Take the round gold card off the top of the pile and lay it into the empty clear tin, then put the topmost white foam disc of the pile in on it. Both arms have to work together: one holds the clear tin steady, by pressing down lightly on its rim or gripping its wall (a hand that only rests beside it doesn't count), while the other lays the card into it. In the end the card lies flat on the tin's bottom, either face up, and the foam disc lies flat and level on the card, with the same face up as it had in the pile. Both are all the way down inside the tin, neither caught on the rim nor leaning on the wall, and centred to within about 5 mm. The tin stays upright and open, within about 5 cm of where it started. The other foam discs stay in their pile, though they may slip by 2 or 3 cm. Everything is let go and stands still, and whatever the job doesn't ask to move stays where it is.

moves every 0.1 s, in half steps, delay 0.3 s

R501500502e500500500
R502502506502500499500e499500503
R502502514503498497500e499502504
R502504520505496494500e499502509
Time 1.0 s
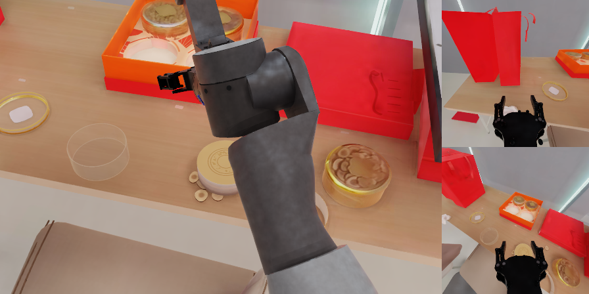C547 R491613391479559578596496529070e530606271 L346648414509527596600501491070e341640269

R504506526506496494500e497504511
R503508530508496491500e496504514
R502512533507494489500e497504516
R500514534508490485500e496504520
R499520536507488483500e496504520
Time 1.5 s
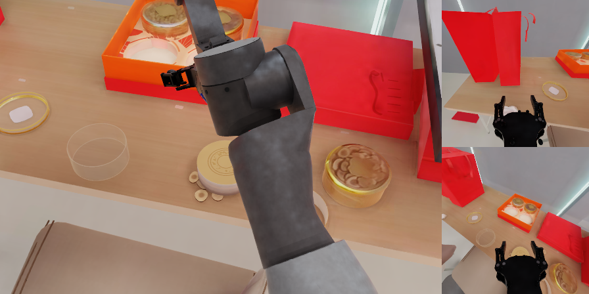C547 R492614396480556580594489531070e529607273 L346648414509527596600501491070e341640269

R496526535507486481500e497502522
R496530533503484478500e495502525
R495538529502482472500e496502527
R494542527501480470500e496502527
R495550523497478470500e496500527
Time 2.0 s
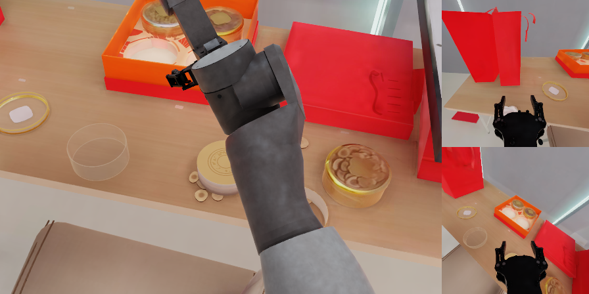C547 R492620405480555581587471541070e529607278 L346648414509527596600501491070e341640269

R497554518493478466500e494500527
R500558513492478463500e496500527
R502562508490476463500e495498525
R511564503488478462500e495498525
R519562500486480462500e495496525
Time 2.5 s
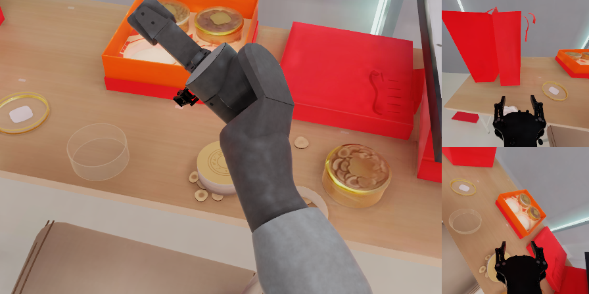C547 R492633410483563576564449557070e528607284 L346648414509527596600501491070e341640269

R522560495484480463500e497496522
R527554493484484463500e496496520
R531548492485486467500e495496518
R529540493486488471500e497496516
R531534492487490473500e498496513
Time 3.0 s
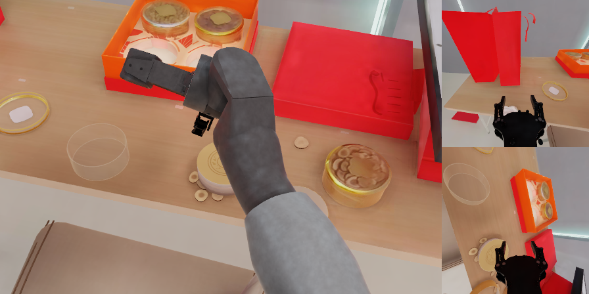C547 R498649409495577564533441573070e527607289 L346648414509527596600501491070e341640269

R525526492489492478500e497496511
R519518494493494483500e499498509
R511508496495496491500e499498504
R504504499e499500503
hold
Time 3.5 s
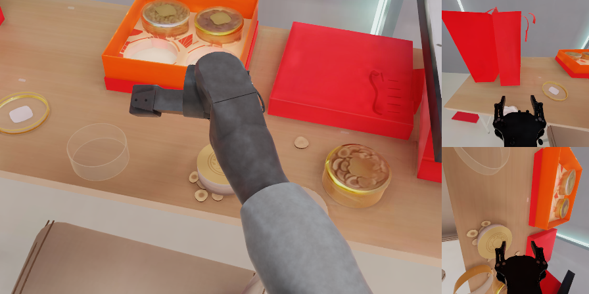C547 R505657406508583556513444581070e526606292 L346648414509527596600501491070e341640269

hold
hold
hold
R502506514500500500460 L521498502496506501500
R504512526500500500460 L544494501493510504500
R503520530500502500460 L558488503491514505494
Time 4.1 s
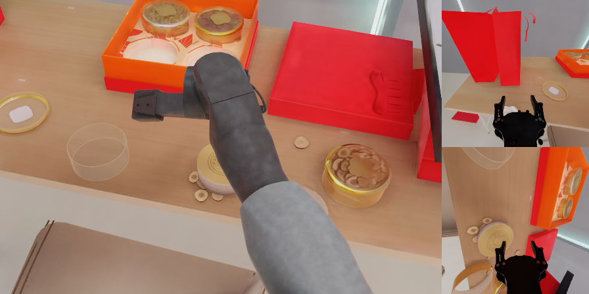C547 R505657406508583555512444582070e525606294 L346648414509527596600501491070e341640270

R503522530500502500461 L558488503491514505494
R502526527500500500473 L556488503494514506493
R502528525500500500489 L558490503493514504500
R500532513 L558494503491514505495
R499534503 L556492503491512505500
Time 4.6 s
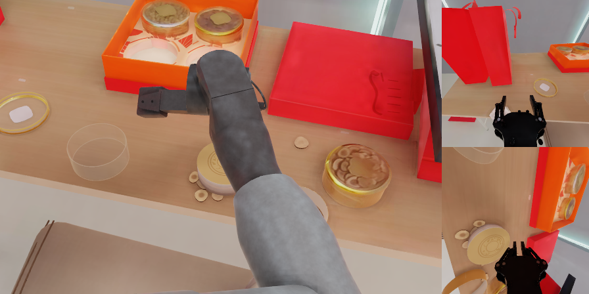C547 R506662413509583555512444582000e522608297 L358647414517535592598503480064e340640274

R500528494 L558494503491514505494
R499526490 L560494504491514505500e490492535
R496516489 L558498505491514505495e490492535
R496508487 L554500504492512507500
R498504480 L556502503491514505495
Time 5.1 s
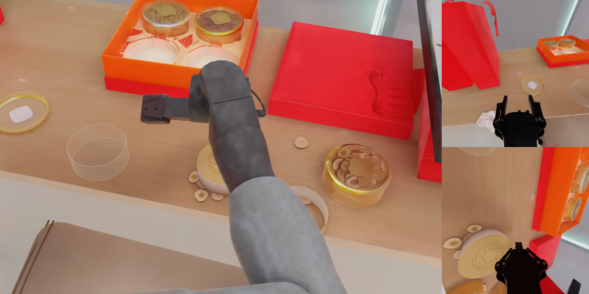C547 R507668414509583555513444582000e520610298 L373647414526544586595504469057e340639280

R498502473 L559500502493514504500
R498504473 L558502503491514505494
R497502478 L559504502491514505500
R500502479 L558504505491512505495
R498502480 L559506502491512505500
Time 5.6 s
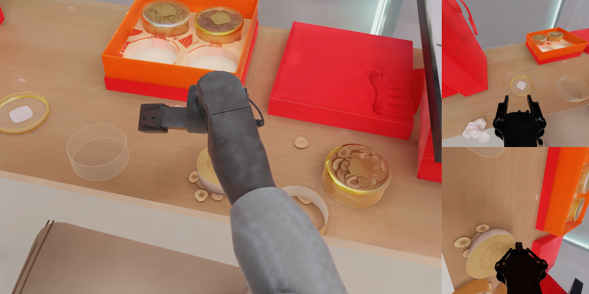C547 R505669409508583555513444582000e522610295 L386648414533552579590506458051e340637289

R498496482 L559506502491514505495e503484541
R498488486 L558508503491514505500e499480542
R498478482 L552510504491514505494
R497474476 L549510503491512505500
R494476456512500498514 L555510501491512505495
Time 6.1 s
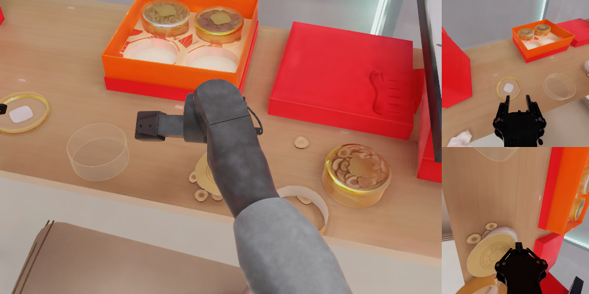C547 R505668405509583555513444582000e525609290 L401650414539560570585505447044e343634298

R493480439522500497507 L558512503491514505500
R489494420520498496506 L558514503491514505495
R488500418520498496500 L553514502491514505500
R488502418520498496500 L557514501489514506494e512470544
R489508413519498494500 L553516502489512506500
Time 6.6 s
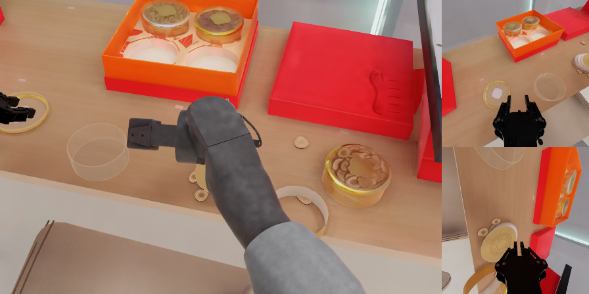C547 R504661396510575566512433574006e530604279 L413653415544567560578504438037e345629308

R489510420517498495506 L545514504494512506495
R488514428512500498506e508468447 L542512501493510504500
R492514442510500499505e504478459 L534510502495508504500
R495510464 L521504502496506501500e500480521
R497510470504500499500 L517506501e495480518
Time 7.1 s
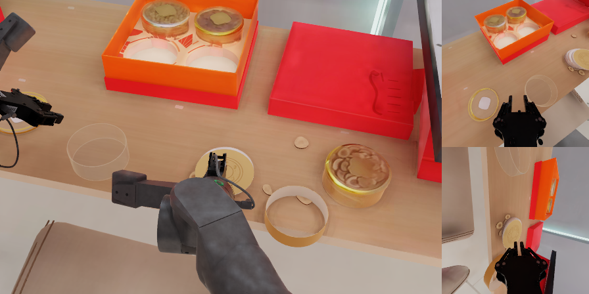C547 R501659379512559579510420559011e534596262 L425658415547573549571502430030e349623316

R497502476506500498500 L508506506499504504500
R495508472504500499500 L511508501497504505500
R497506478504500499500 L511504503
R498506480504500501500 L515504500498504501500
R496504482504500501500 L511504501
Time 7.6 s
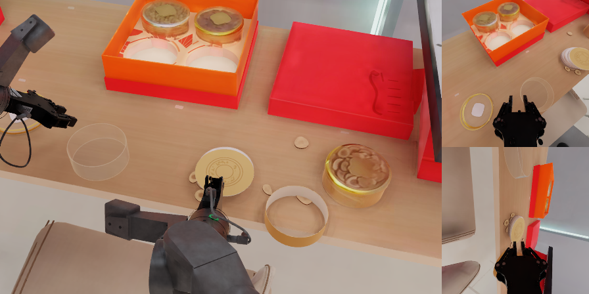C547 R500660372512554583508416554012e534594256 L430659415547575545568501427030e351618321

R496504482504500499500 L511502501498502501500
R496504482504500499500 L513502500498502501500e497482516
R498504486 L510500499e493480517
R498504492 L495502506
L495502504
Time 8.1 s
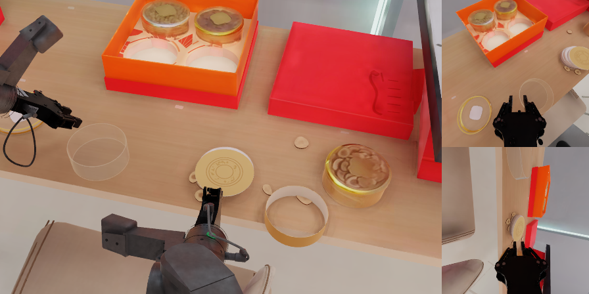C547 R500660369513550586507413550012e534594252 L434660415549576542567499425030e352616322

hold
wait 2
R501520510514500498500 L501510504500500500495
R503538522526500496500 L506518505500500500495
R506552532527502498500 L509524503
R506540544530502497500 L515522501
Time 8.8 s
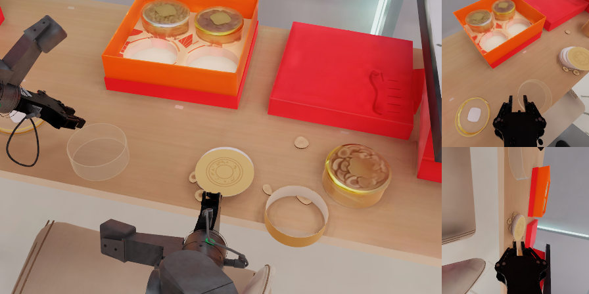C547 R499660369513546588506411545012e531597251 L433661416548576543567500425028e351614324

R505524536518502498500 L511524503e505488509
R503514524 L511524501e503486510
R503498522 L501524504
R504500518 L499526503
R503500516 L503516501498502501485
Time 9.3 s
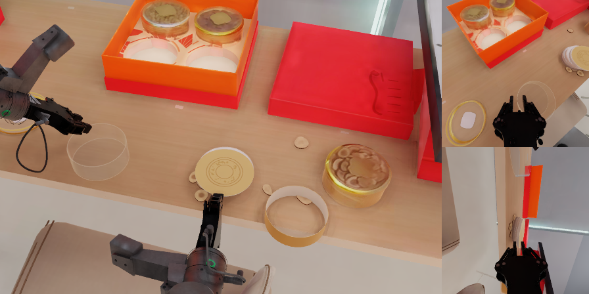C547 R500669376514529595504404529012e524610251 L436666417549576543566500425025e353614325

R502502512 L505506496498502501485
R501500508 L506498500500500500479
R501498504 L506498498500500500487
R501490502 L506500498500500500495
R501482502 L504500499e494490508
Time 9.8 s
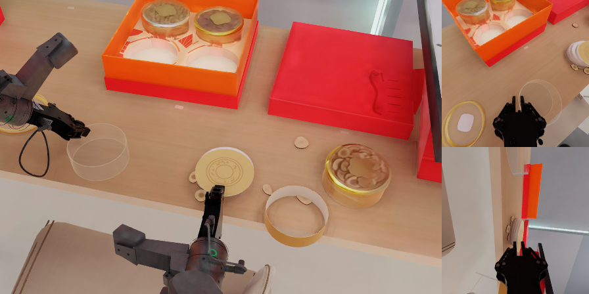C547 R501669380514529595504404529012e524612253 L435670417548577543566500425005e353612326

R503480501 L504500499e492488509
R503480501 L495500504
R503486503500500500488
R502490506500500500488
R501480504498500501495
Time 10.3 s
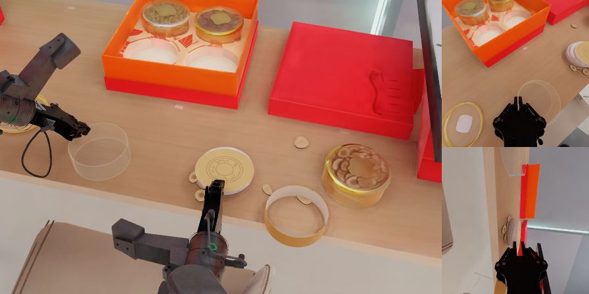C547 R501665380514529595504404529012e525610254 L436669417547577543566501425003e353612326

R502464506
R480452502497494499500
R456452499491488499500
R456460499492488501500 Le492490507
R450468501494488500500 Le492488509
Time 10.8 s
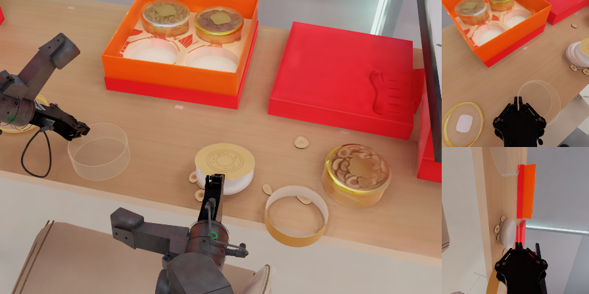C547 R500658381513530594504405530000e527607255 L436670417548577542566500425003e353611327

R439478499491486499500
R437476501493486498500
R438478503494488500500
R432482505492486501500 L503502497
R437482505494488500500
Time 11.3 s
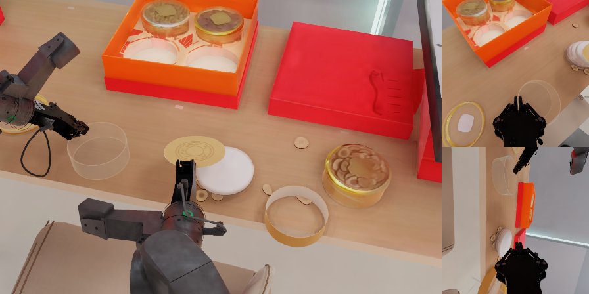C547 R486651381503538592500408538000e531602259 L435670417547577543566501425003e352610327

R437484507494488500500
R429488508492486501500
R436488510494486500500 Le494490506
R435492512494488500500 Le492490507
R435500512494488500500 L497500503
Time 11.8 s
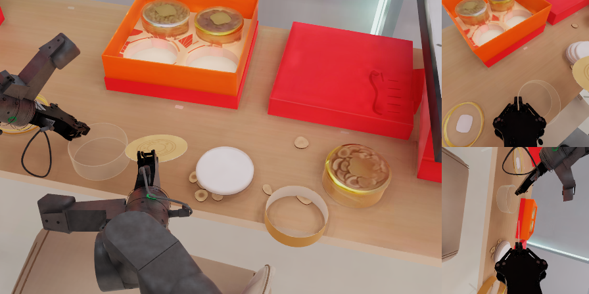C547 R470649381493546589495411546000e530605266 L436670417548577543566500425003e352610328

R439500513494488502500
R466498511496494501500
R475502512498494501500
R476510512496494499500
R478514511496494499500
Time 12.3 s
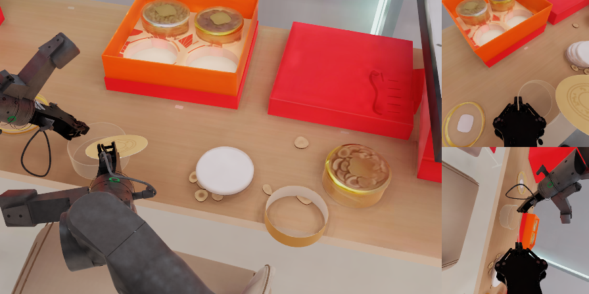C547 R456649383485551585490414550000e526611273 L436670417548577543566500425003e351609328

R480508510
R486508509498498501500
R487508506498496501500
R487506506
R489508506497498499500 Le494490506
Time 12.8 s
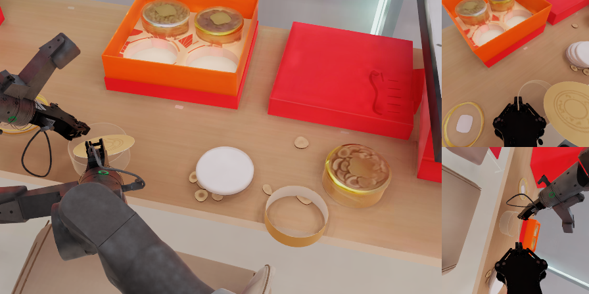C547 R451652385481553583488415552000e524614277 L436670417548577543566500425003e351608329

R487508506496498499500 Le492490507
R492504507
R497500503
hold
hold
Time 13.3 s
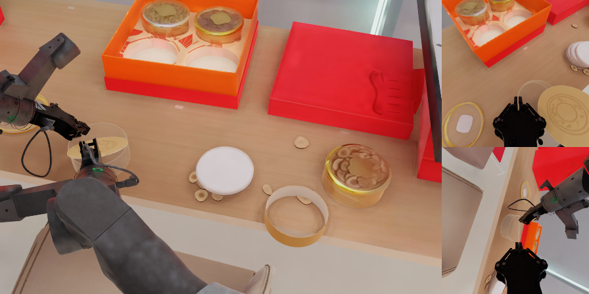C547 R448653387479555581487416553000e522616278 L436670417547577543566501425003e351607329

hold
hold
hold
R497518511
R493534523497498499500
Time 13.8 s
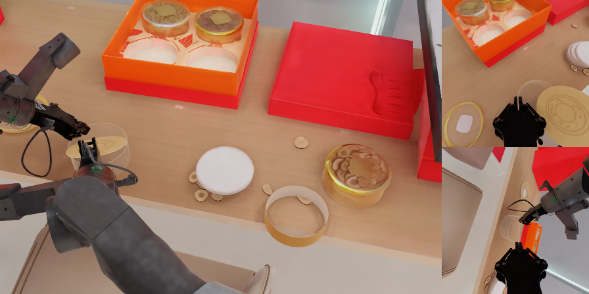C547 R448653387479555581487416553000e521617279 L436670417548577543566500425003e350607329

R491536532
R494522533
R495512523
R495510518
R493510517
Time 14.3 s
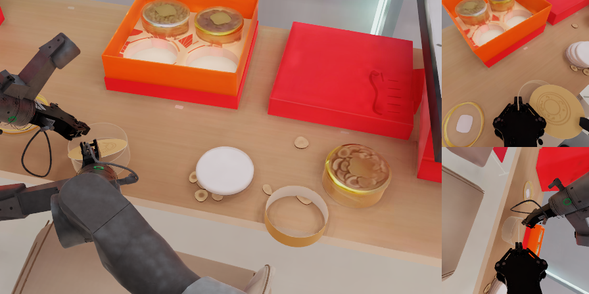C547 R447659392479556580486417554000e519619281 L436670417548577543566500425003e350607329

R497510516
R497508511
R499510509
R496512508
R497508505
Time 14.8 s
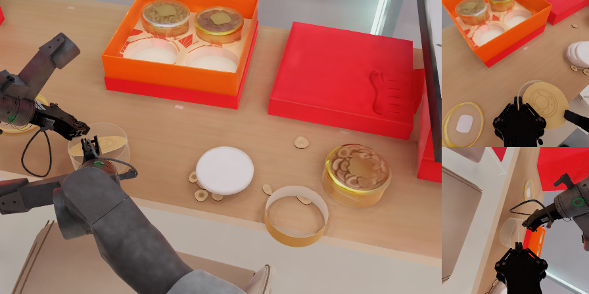C547 R446662395479556580486417554000e516621284 L436670417548577543566500425003e350607329

R499508503
R499510504
R499510503
R498504501
hold
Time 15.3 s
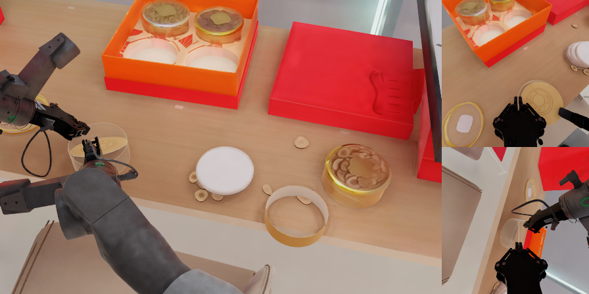C547 R446664396479556580486417554000e515622284 L436670417548577543566500425003e350607329

hold
R500500500500502500514
R500500500500502500509
R498500501500500500506
hold
hold
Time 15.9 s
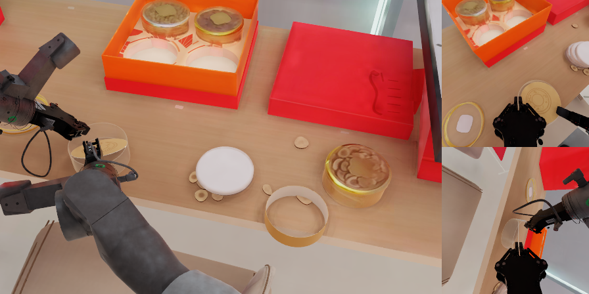C547 R446665397480556580486417554010e514622284 L436670417548577543566500425003e350607329

hold
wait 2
R503498495
R503494491
R505490482
R507484477
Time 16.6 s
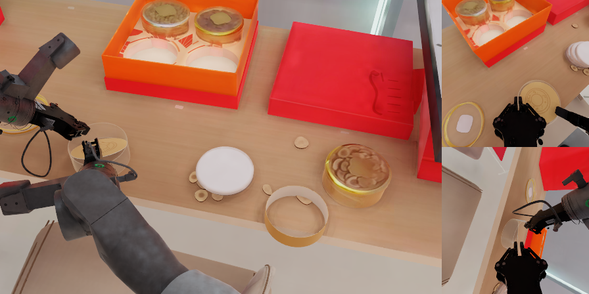C547 R445664396480556581486417554008e515622284 L436670417548577543566500425003e350607329

R509474468
R509466463
R537472478494504500493
R563484493487510500493
R562488503491512499500
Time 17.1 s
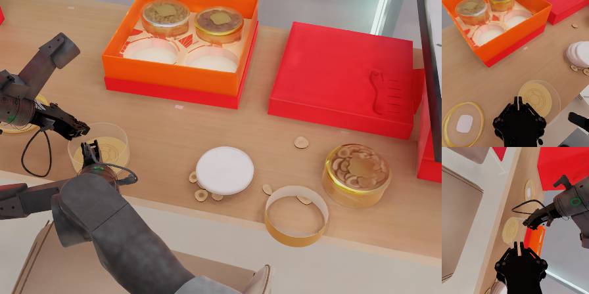C547 R447659390480556581486417554008e518619281 L436670417548577543566500425003e350607329

R557490509494510500500
R565496513489512499500
R561496514491510499500
R559494519491510499500
R566496521489512499500
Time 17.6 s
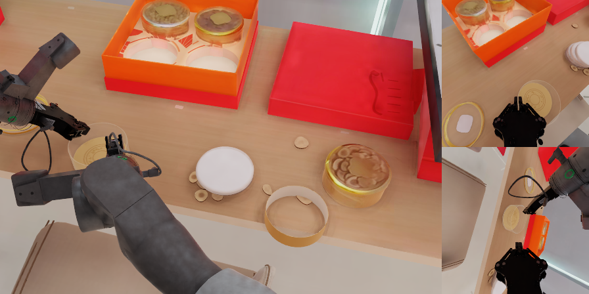C547 R461657390487564576491423563000e524614280 L436670417548577543566500425003e350607329

R560494523493510498500
R560494523491510499500
R565500526489512499500
R558494525493512498500
R556498524491510499500
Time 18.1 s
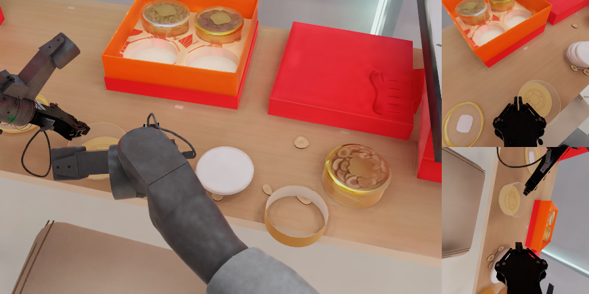C547 R475657394493571571497429570000e526610282 L436670417548577543566500425003e350607329

R562502529489512499500
R557500528493512498500
R553502529492510501500
R558508532490510501500
R553504529492512501500
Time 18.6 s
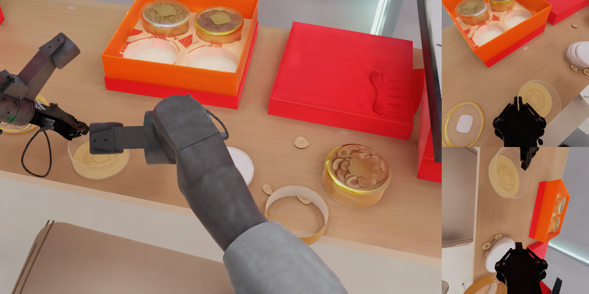C547 R490658401501576565503435576000e526609286 L436670417548577543566500425003e350607329

R543514530491512499500
R545528536489512499500
R537524530492510501500
R518524515
R501534504
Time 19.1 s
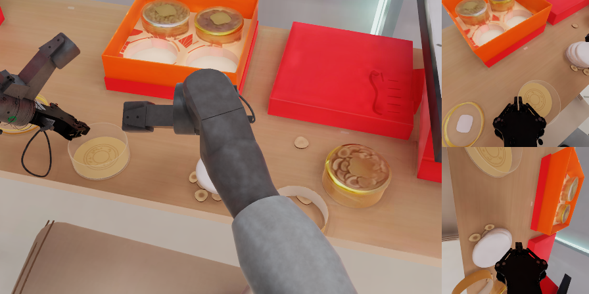C547 R503662408507582557511443581000e524609292 L436670417548577543566500425003e350607329

R498536494
R499530492
R499514490
R498508486
R496502480
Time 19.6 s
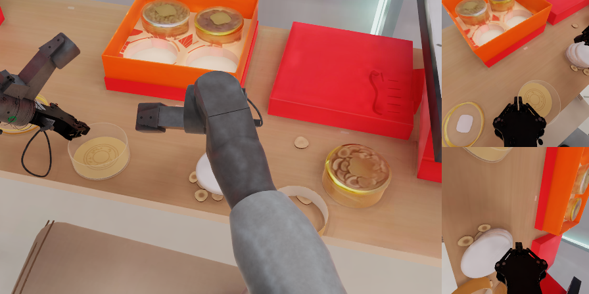C547 R505668409508583556513444582000e522611294 L436670417548577543566500425003e350607329

R498500475
R499500477
R500502479
R497494484
R498486488
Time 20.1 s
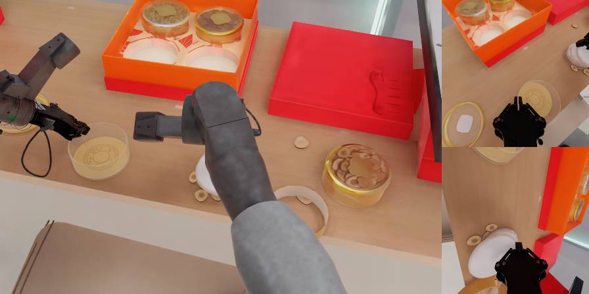C547 R504669405508583556513444582000e523611291 L436670417548577543566500425003e350607329

R499476484
R499472477
R494474456510498499514
R491478438522498495508
R493496437515498495506
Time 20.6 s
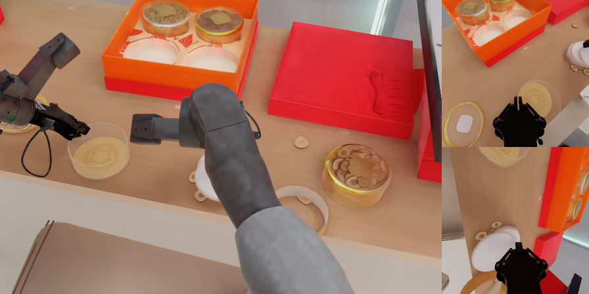C547 R504665401508583556513444582000e526608286 L436670417548577543566500425003e350607329

R489502434514498498504
R493494431522500497506
R490502436515500495505
R489510432511500496508
R491500438518498496507
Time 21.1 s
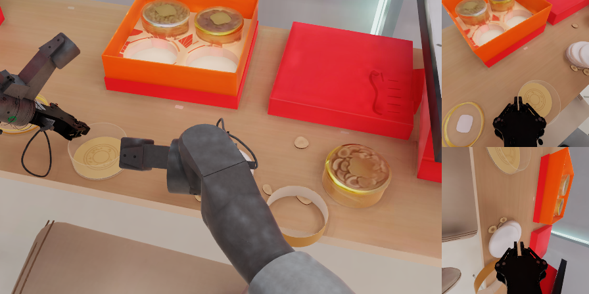C547 R502659389510569572511428568012e532602272 L436670417548577543566500425003e350607329

R489508434514498498500
R494512456
R495510466504500499506
R497500472510500499506
R496506468508500499505
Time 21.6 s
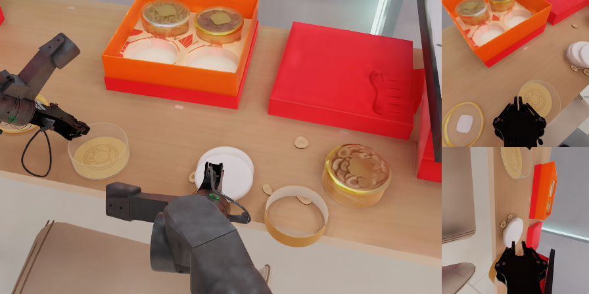C547 R500660375512560579509420559019e533597258 L436670417548577543566500425003e350607329

R495508472506500500500
R495506478
R496504482504500499500
R497500484
R496504482504500501500
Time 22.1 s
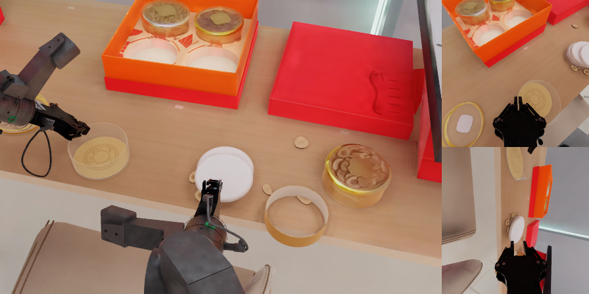C547 R499660370512554583508416553025e532597251 L436670417548577543566500425003e350607329

R497500484
R498504488502500499500
R499500496
hold
hold
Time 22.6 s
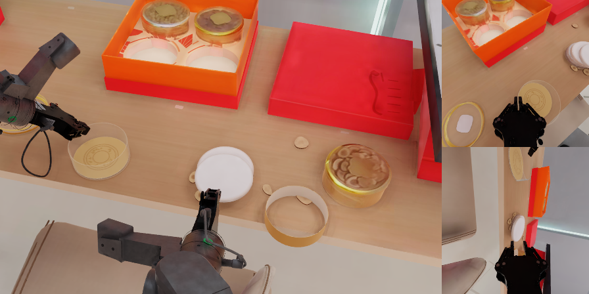C547 R499659367513550586507414550025e531596248 L436670417548577543566500425003e350607329

hold
R501522510506500500500
R504542520514500498500
R505552530516500499500
R506544540516500499500
R507524534510502499500
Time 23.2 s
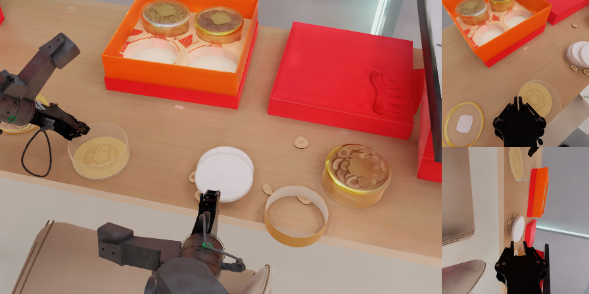C547 R499663368513546588506411545025e529600248 L436670417548577543566500425003e350607329

R503508524
R502498525
R502500527
R502498527
R501498523
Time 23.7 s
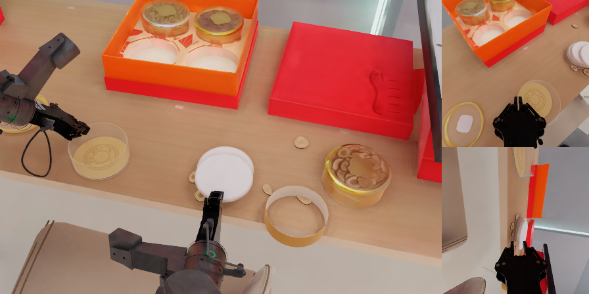C547 R500669375514539591506408539025e524609250 L436670417548577543566500425003e350607329

R500496515
R500496506
R499484503
R499470503
R499464504
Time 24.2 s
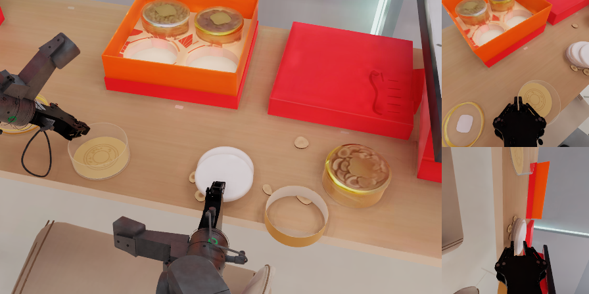C547 R501669379514539591506408539025e524610253 L436670417548577543566500425003e350607329

R499468504
R502480506500500500475
R502488506500500500475
R501480504500500500486
R500464506
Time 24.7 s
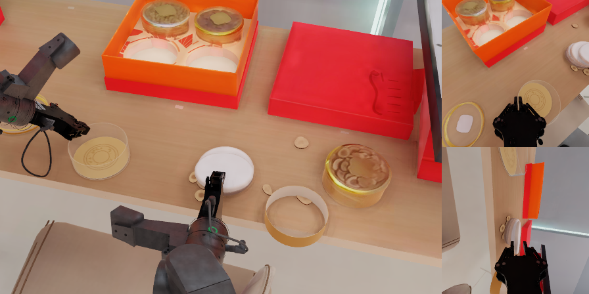C547 R501663381514539591506408539015e527608254 L436670417548577543566500425003e350607329

R470450503498492501500
R442444502494484500500
R425454503496480499498
R425468503497482499498
R437482501496488501498
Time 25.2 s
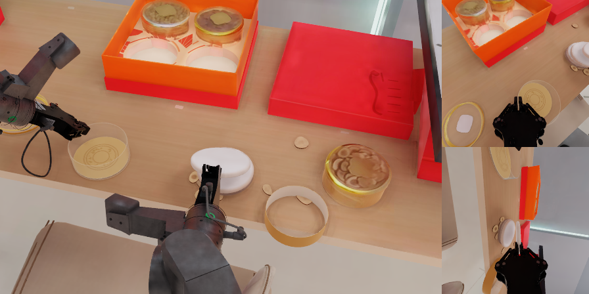C547 R496654381510542590504409541003e529605256 L436670417548577543566500425003e350607329

R435482506496488501498
R429486508497486499498
R435486508498486501498
R435490508498486501498
R428492510498486501498
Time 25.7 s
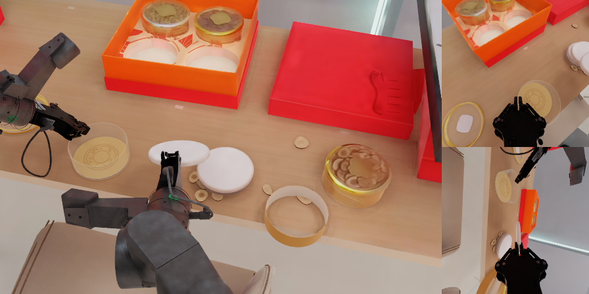C547 R479650382499545589498411545003e530604262 L436670417548577543566500425003e350607329

R433494509496488501498
R435498512496488501498
R435502514498486501498
R439504513499488503498
R465500509498494501498
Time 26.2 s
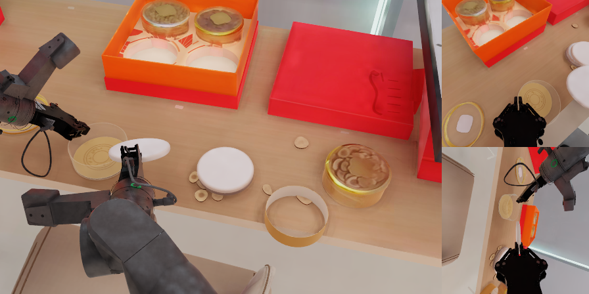C547 R464650383489549587493413548003e527610268 L436670417548577543566500425003e350607329

R474506510498494501498
R475510512500494500498
R476512512498494501498
R478508509
R484506509500496500498
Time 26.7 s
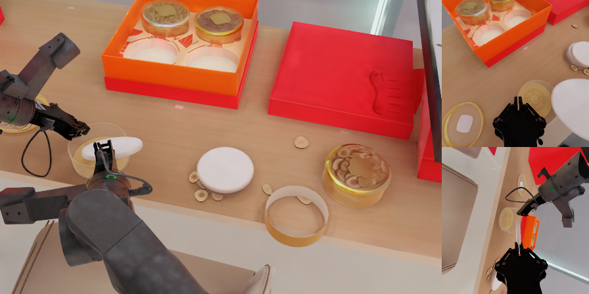C547 R454652386483550585490414549003e523615273 L436670417548577543566500425003e350607329

R485506507
R487506506500496500498
R487506506
R487506506498496501498
R490504503
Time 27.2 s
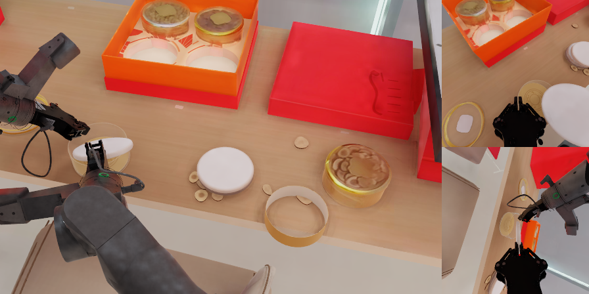C547 R450654387480551584488414550003e521617275 L436670417548577543566500425003e350607329

R494500502
hold
hold
hold
hold
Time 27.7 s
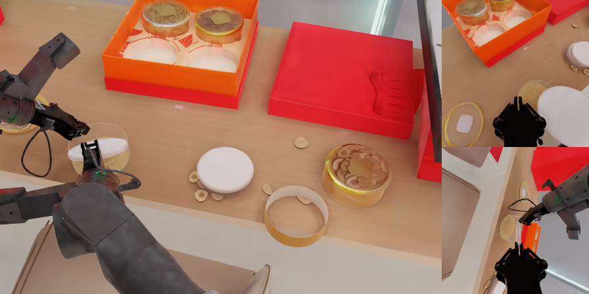C547 R448655388478552583488414550003e520619277 L436670417548577543566500425003e350607329

R496512514
R491522526
R489526533
R491520530
R494514521
R495510518
R495510516
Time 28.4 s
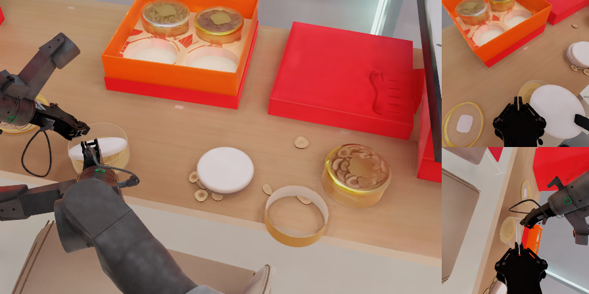C547 R446660393478552583487414550003e517621280 L436670417548577543566500425003e350607329

R497508516
R497504509
R498504507
R498508507
R498508507
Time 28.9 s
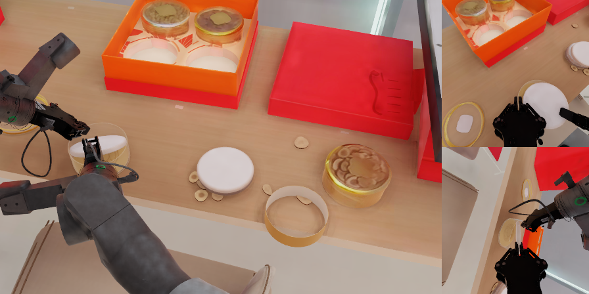C547 R446662397478552583487414550003e514623282 L436670417548577543566500425003e350607329

R498508507
R498506507
R499504503
hold
hold
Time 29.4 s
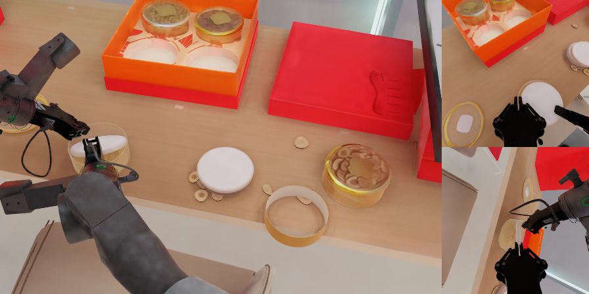C547 R445664398478552583487414550003e513624283 L436670417548577543566500425003e350607329

hold
R498500501500500500514
R498500501500500500513
R500500500500500500510
hold
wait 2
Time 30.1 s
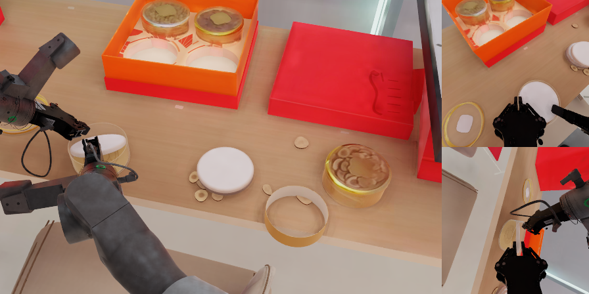C547 R445664399478552583487414550014e513624283 L436670417548577543566500425003e350607329

hold
R503498497
R504494492
R505490482
R505486475
R506476467 L500498500500500500518
R509468462 L500498500500500500518
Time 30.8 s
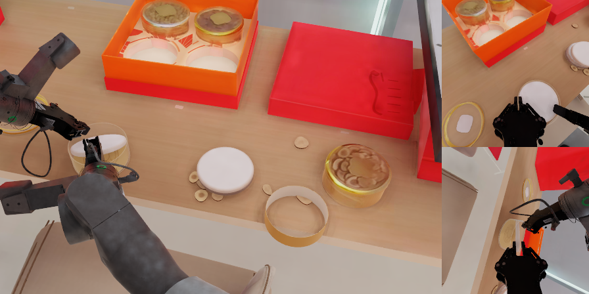C547 R446663397478551583487414550015e514623282 L436670417548577543566500425003e350607329

R508460466 L500496500500500500515
R507458470 L500494500
R503456478 L497478499
R503460482 L497462499
R501470489 L496458501
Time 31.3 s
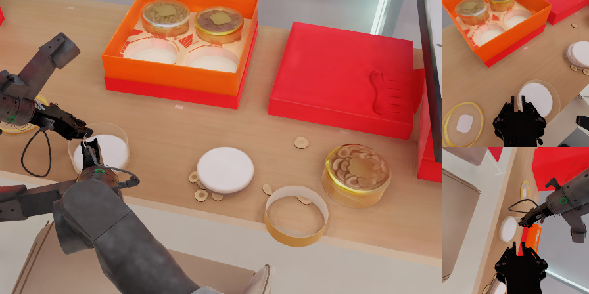C547 R448655389479552583487414550015e519619278 L436669417548577542566500425019e350607330

R500482494 L494466502e480484509
R501490496 L492476501e480484509
R501490497 L490482503
R501492497 L494484500
R499492498 L496486499
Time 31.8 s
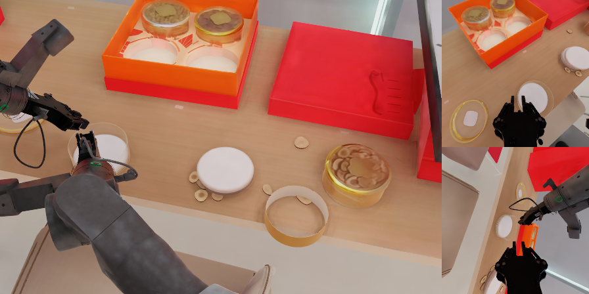C547 R448648387478552583487414550015e522616277 L434662417548577542567500425019e347605330

R499492498 L496484501
R499492498 L496484501
R500494500 L496488501
R500496500 L498494501
Le493492504
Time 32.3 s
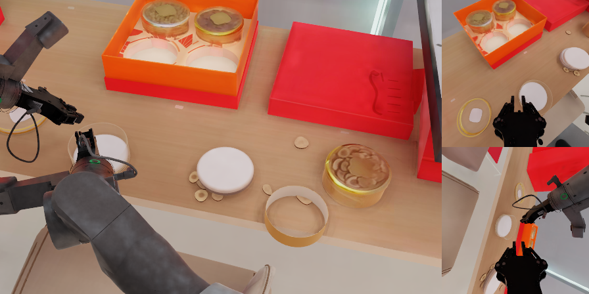C547 R448647386478552583487414550015e522616277 L433659416548577542566500425019e345603331

Le495492504
hold
hold
hold
hold
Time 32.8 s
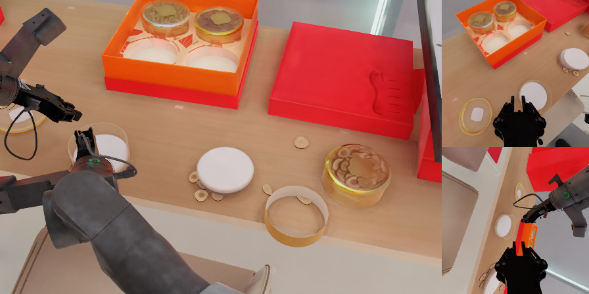C547 R448646386478552583487414550015e522616277 L433658417547577543566501425019e344602332

hold
hold
hold
hold
hold
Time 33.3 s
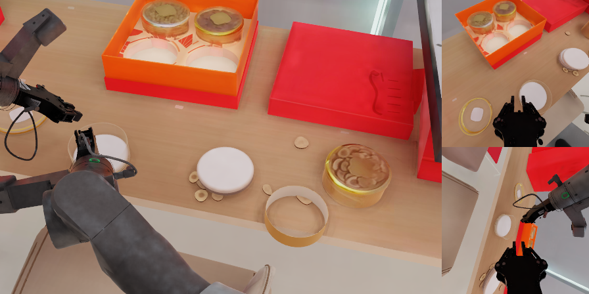C547 R448646386478552583487414550015e522616277 L433658416548577542566500425019e344602332

hold
hold
hold
hold
hold
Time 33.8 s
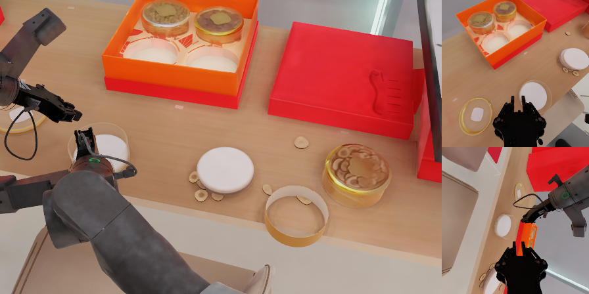C547 R448646386478552583487414550015e522616277 L433658417548577543566500425019e344602332

hold
hold
hold
hold
hold
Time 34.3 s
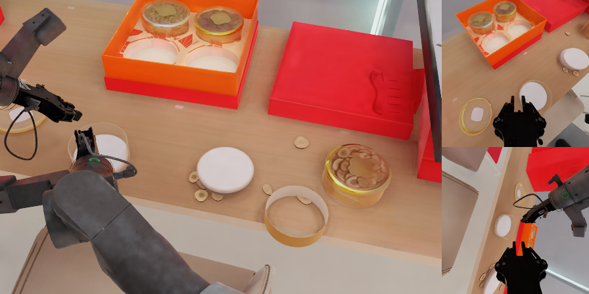C547 R448646386478552583487414550015e522616277 L433658417548577543566500425019e344602332

done
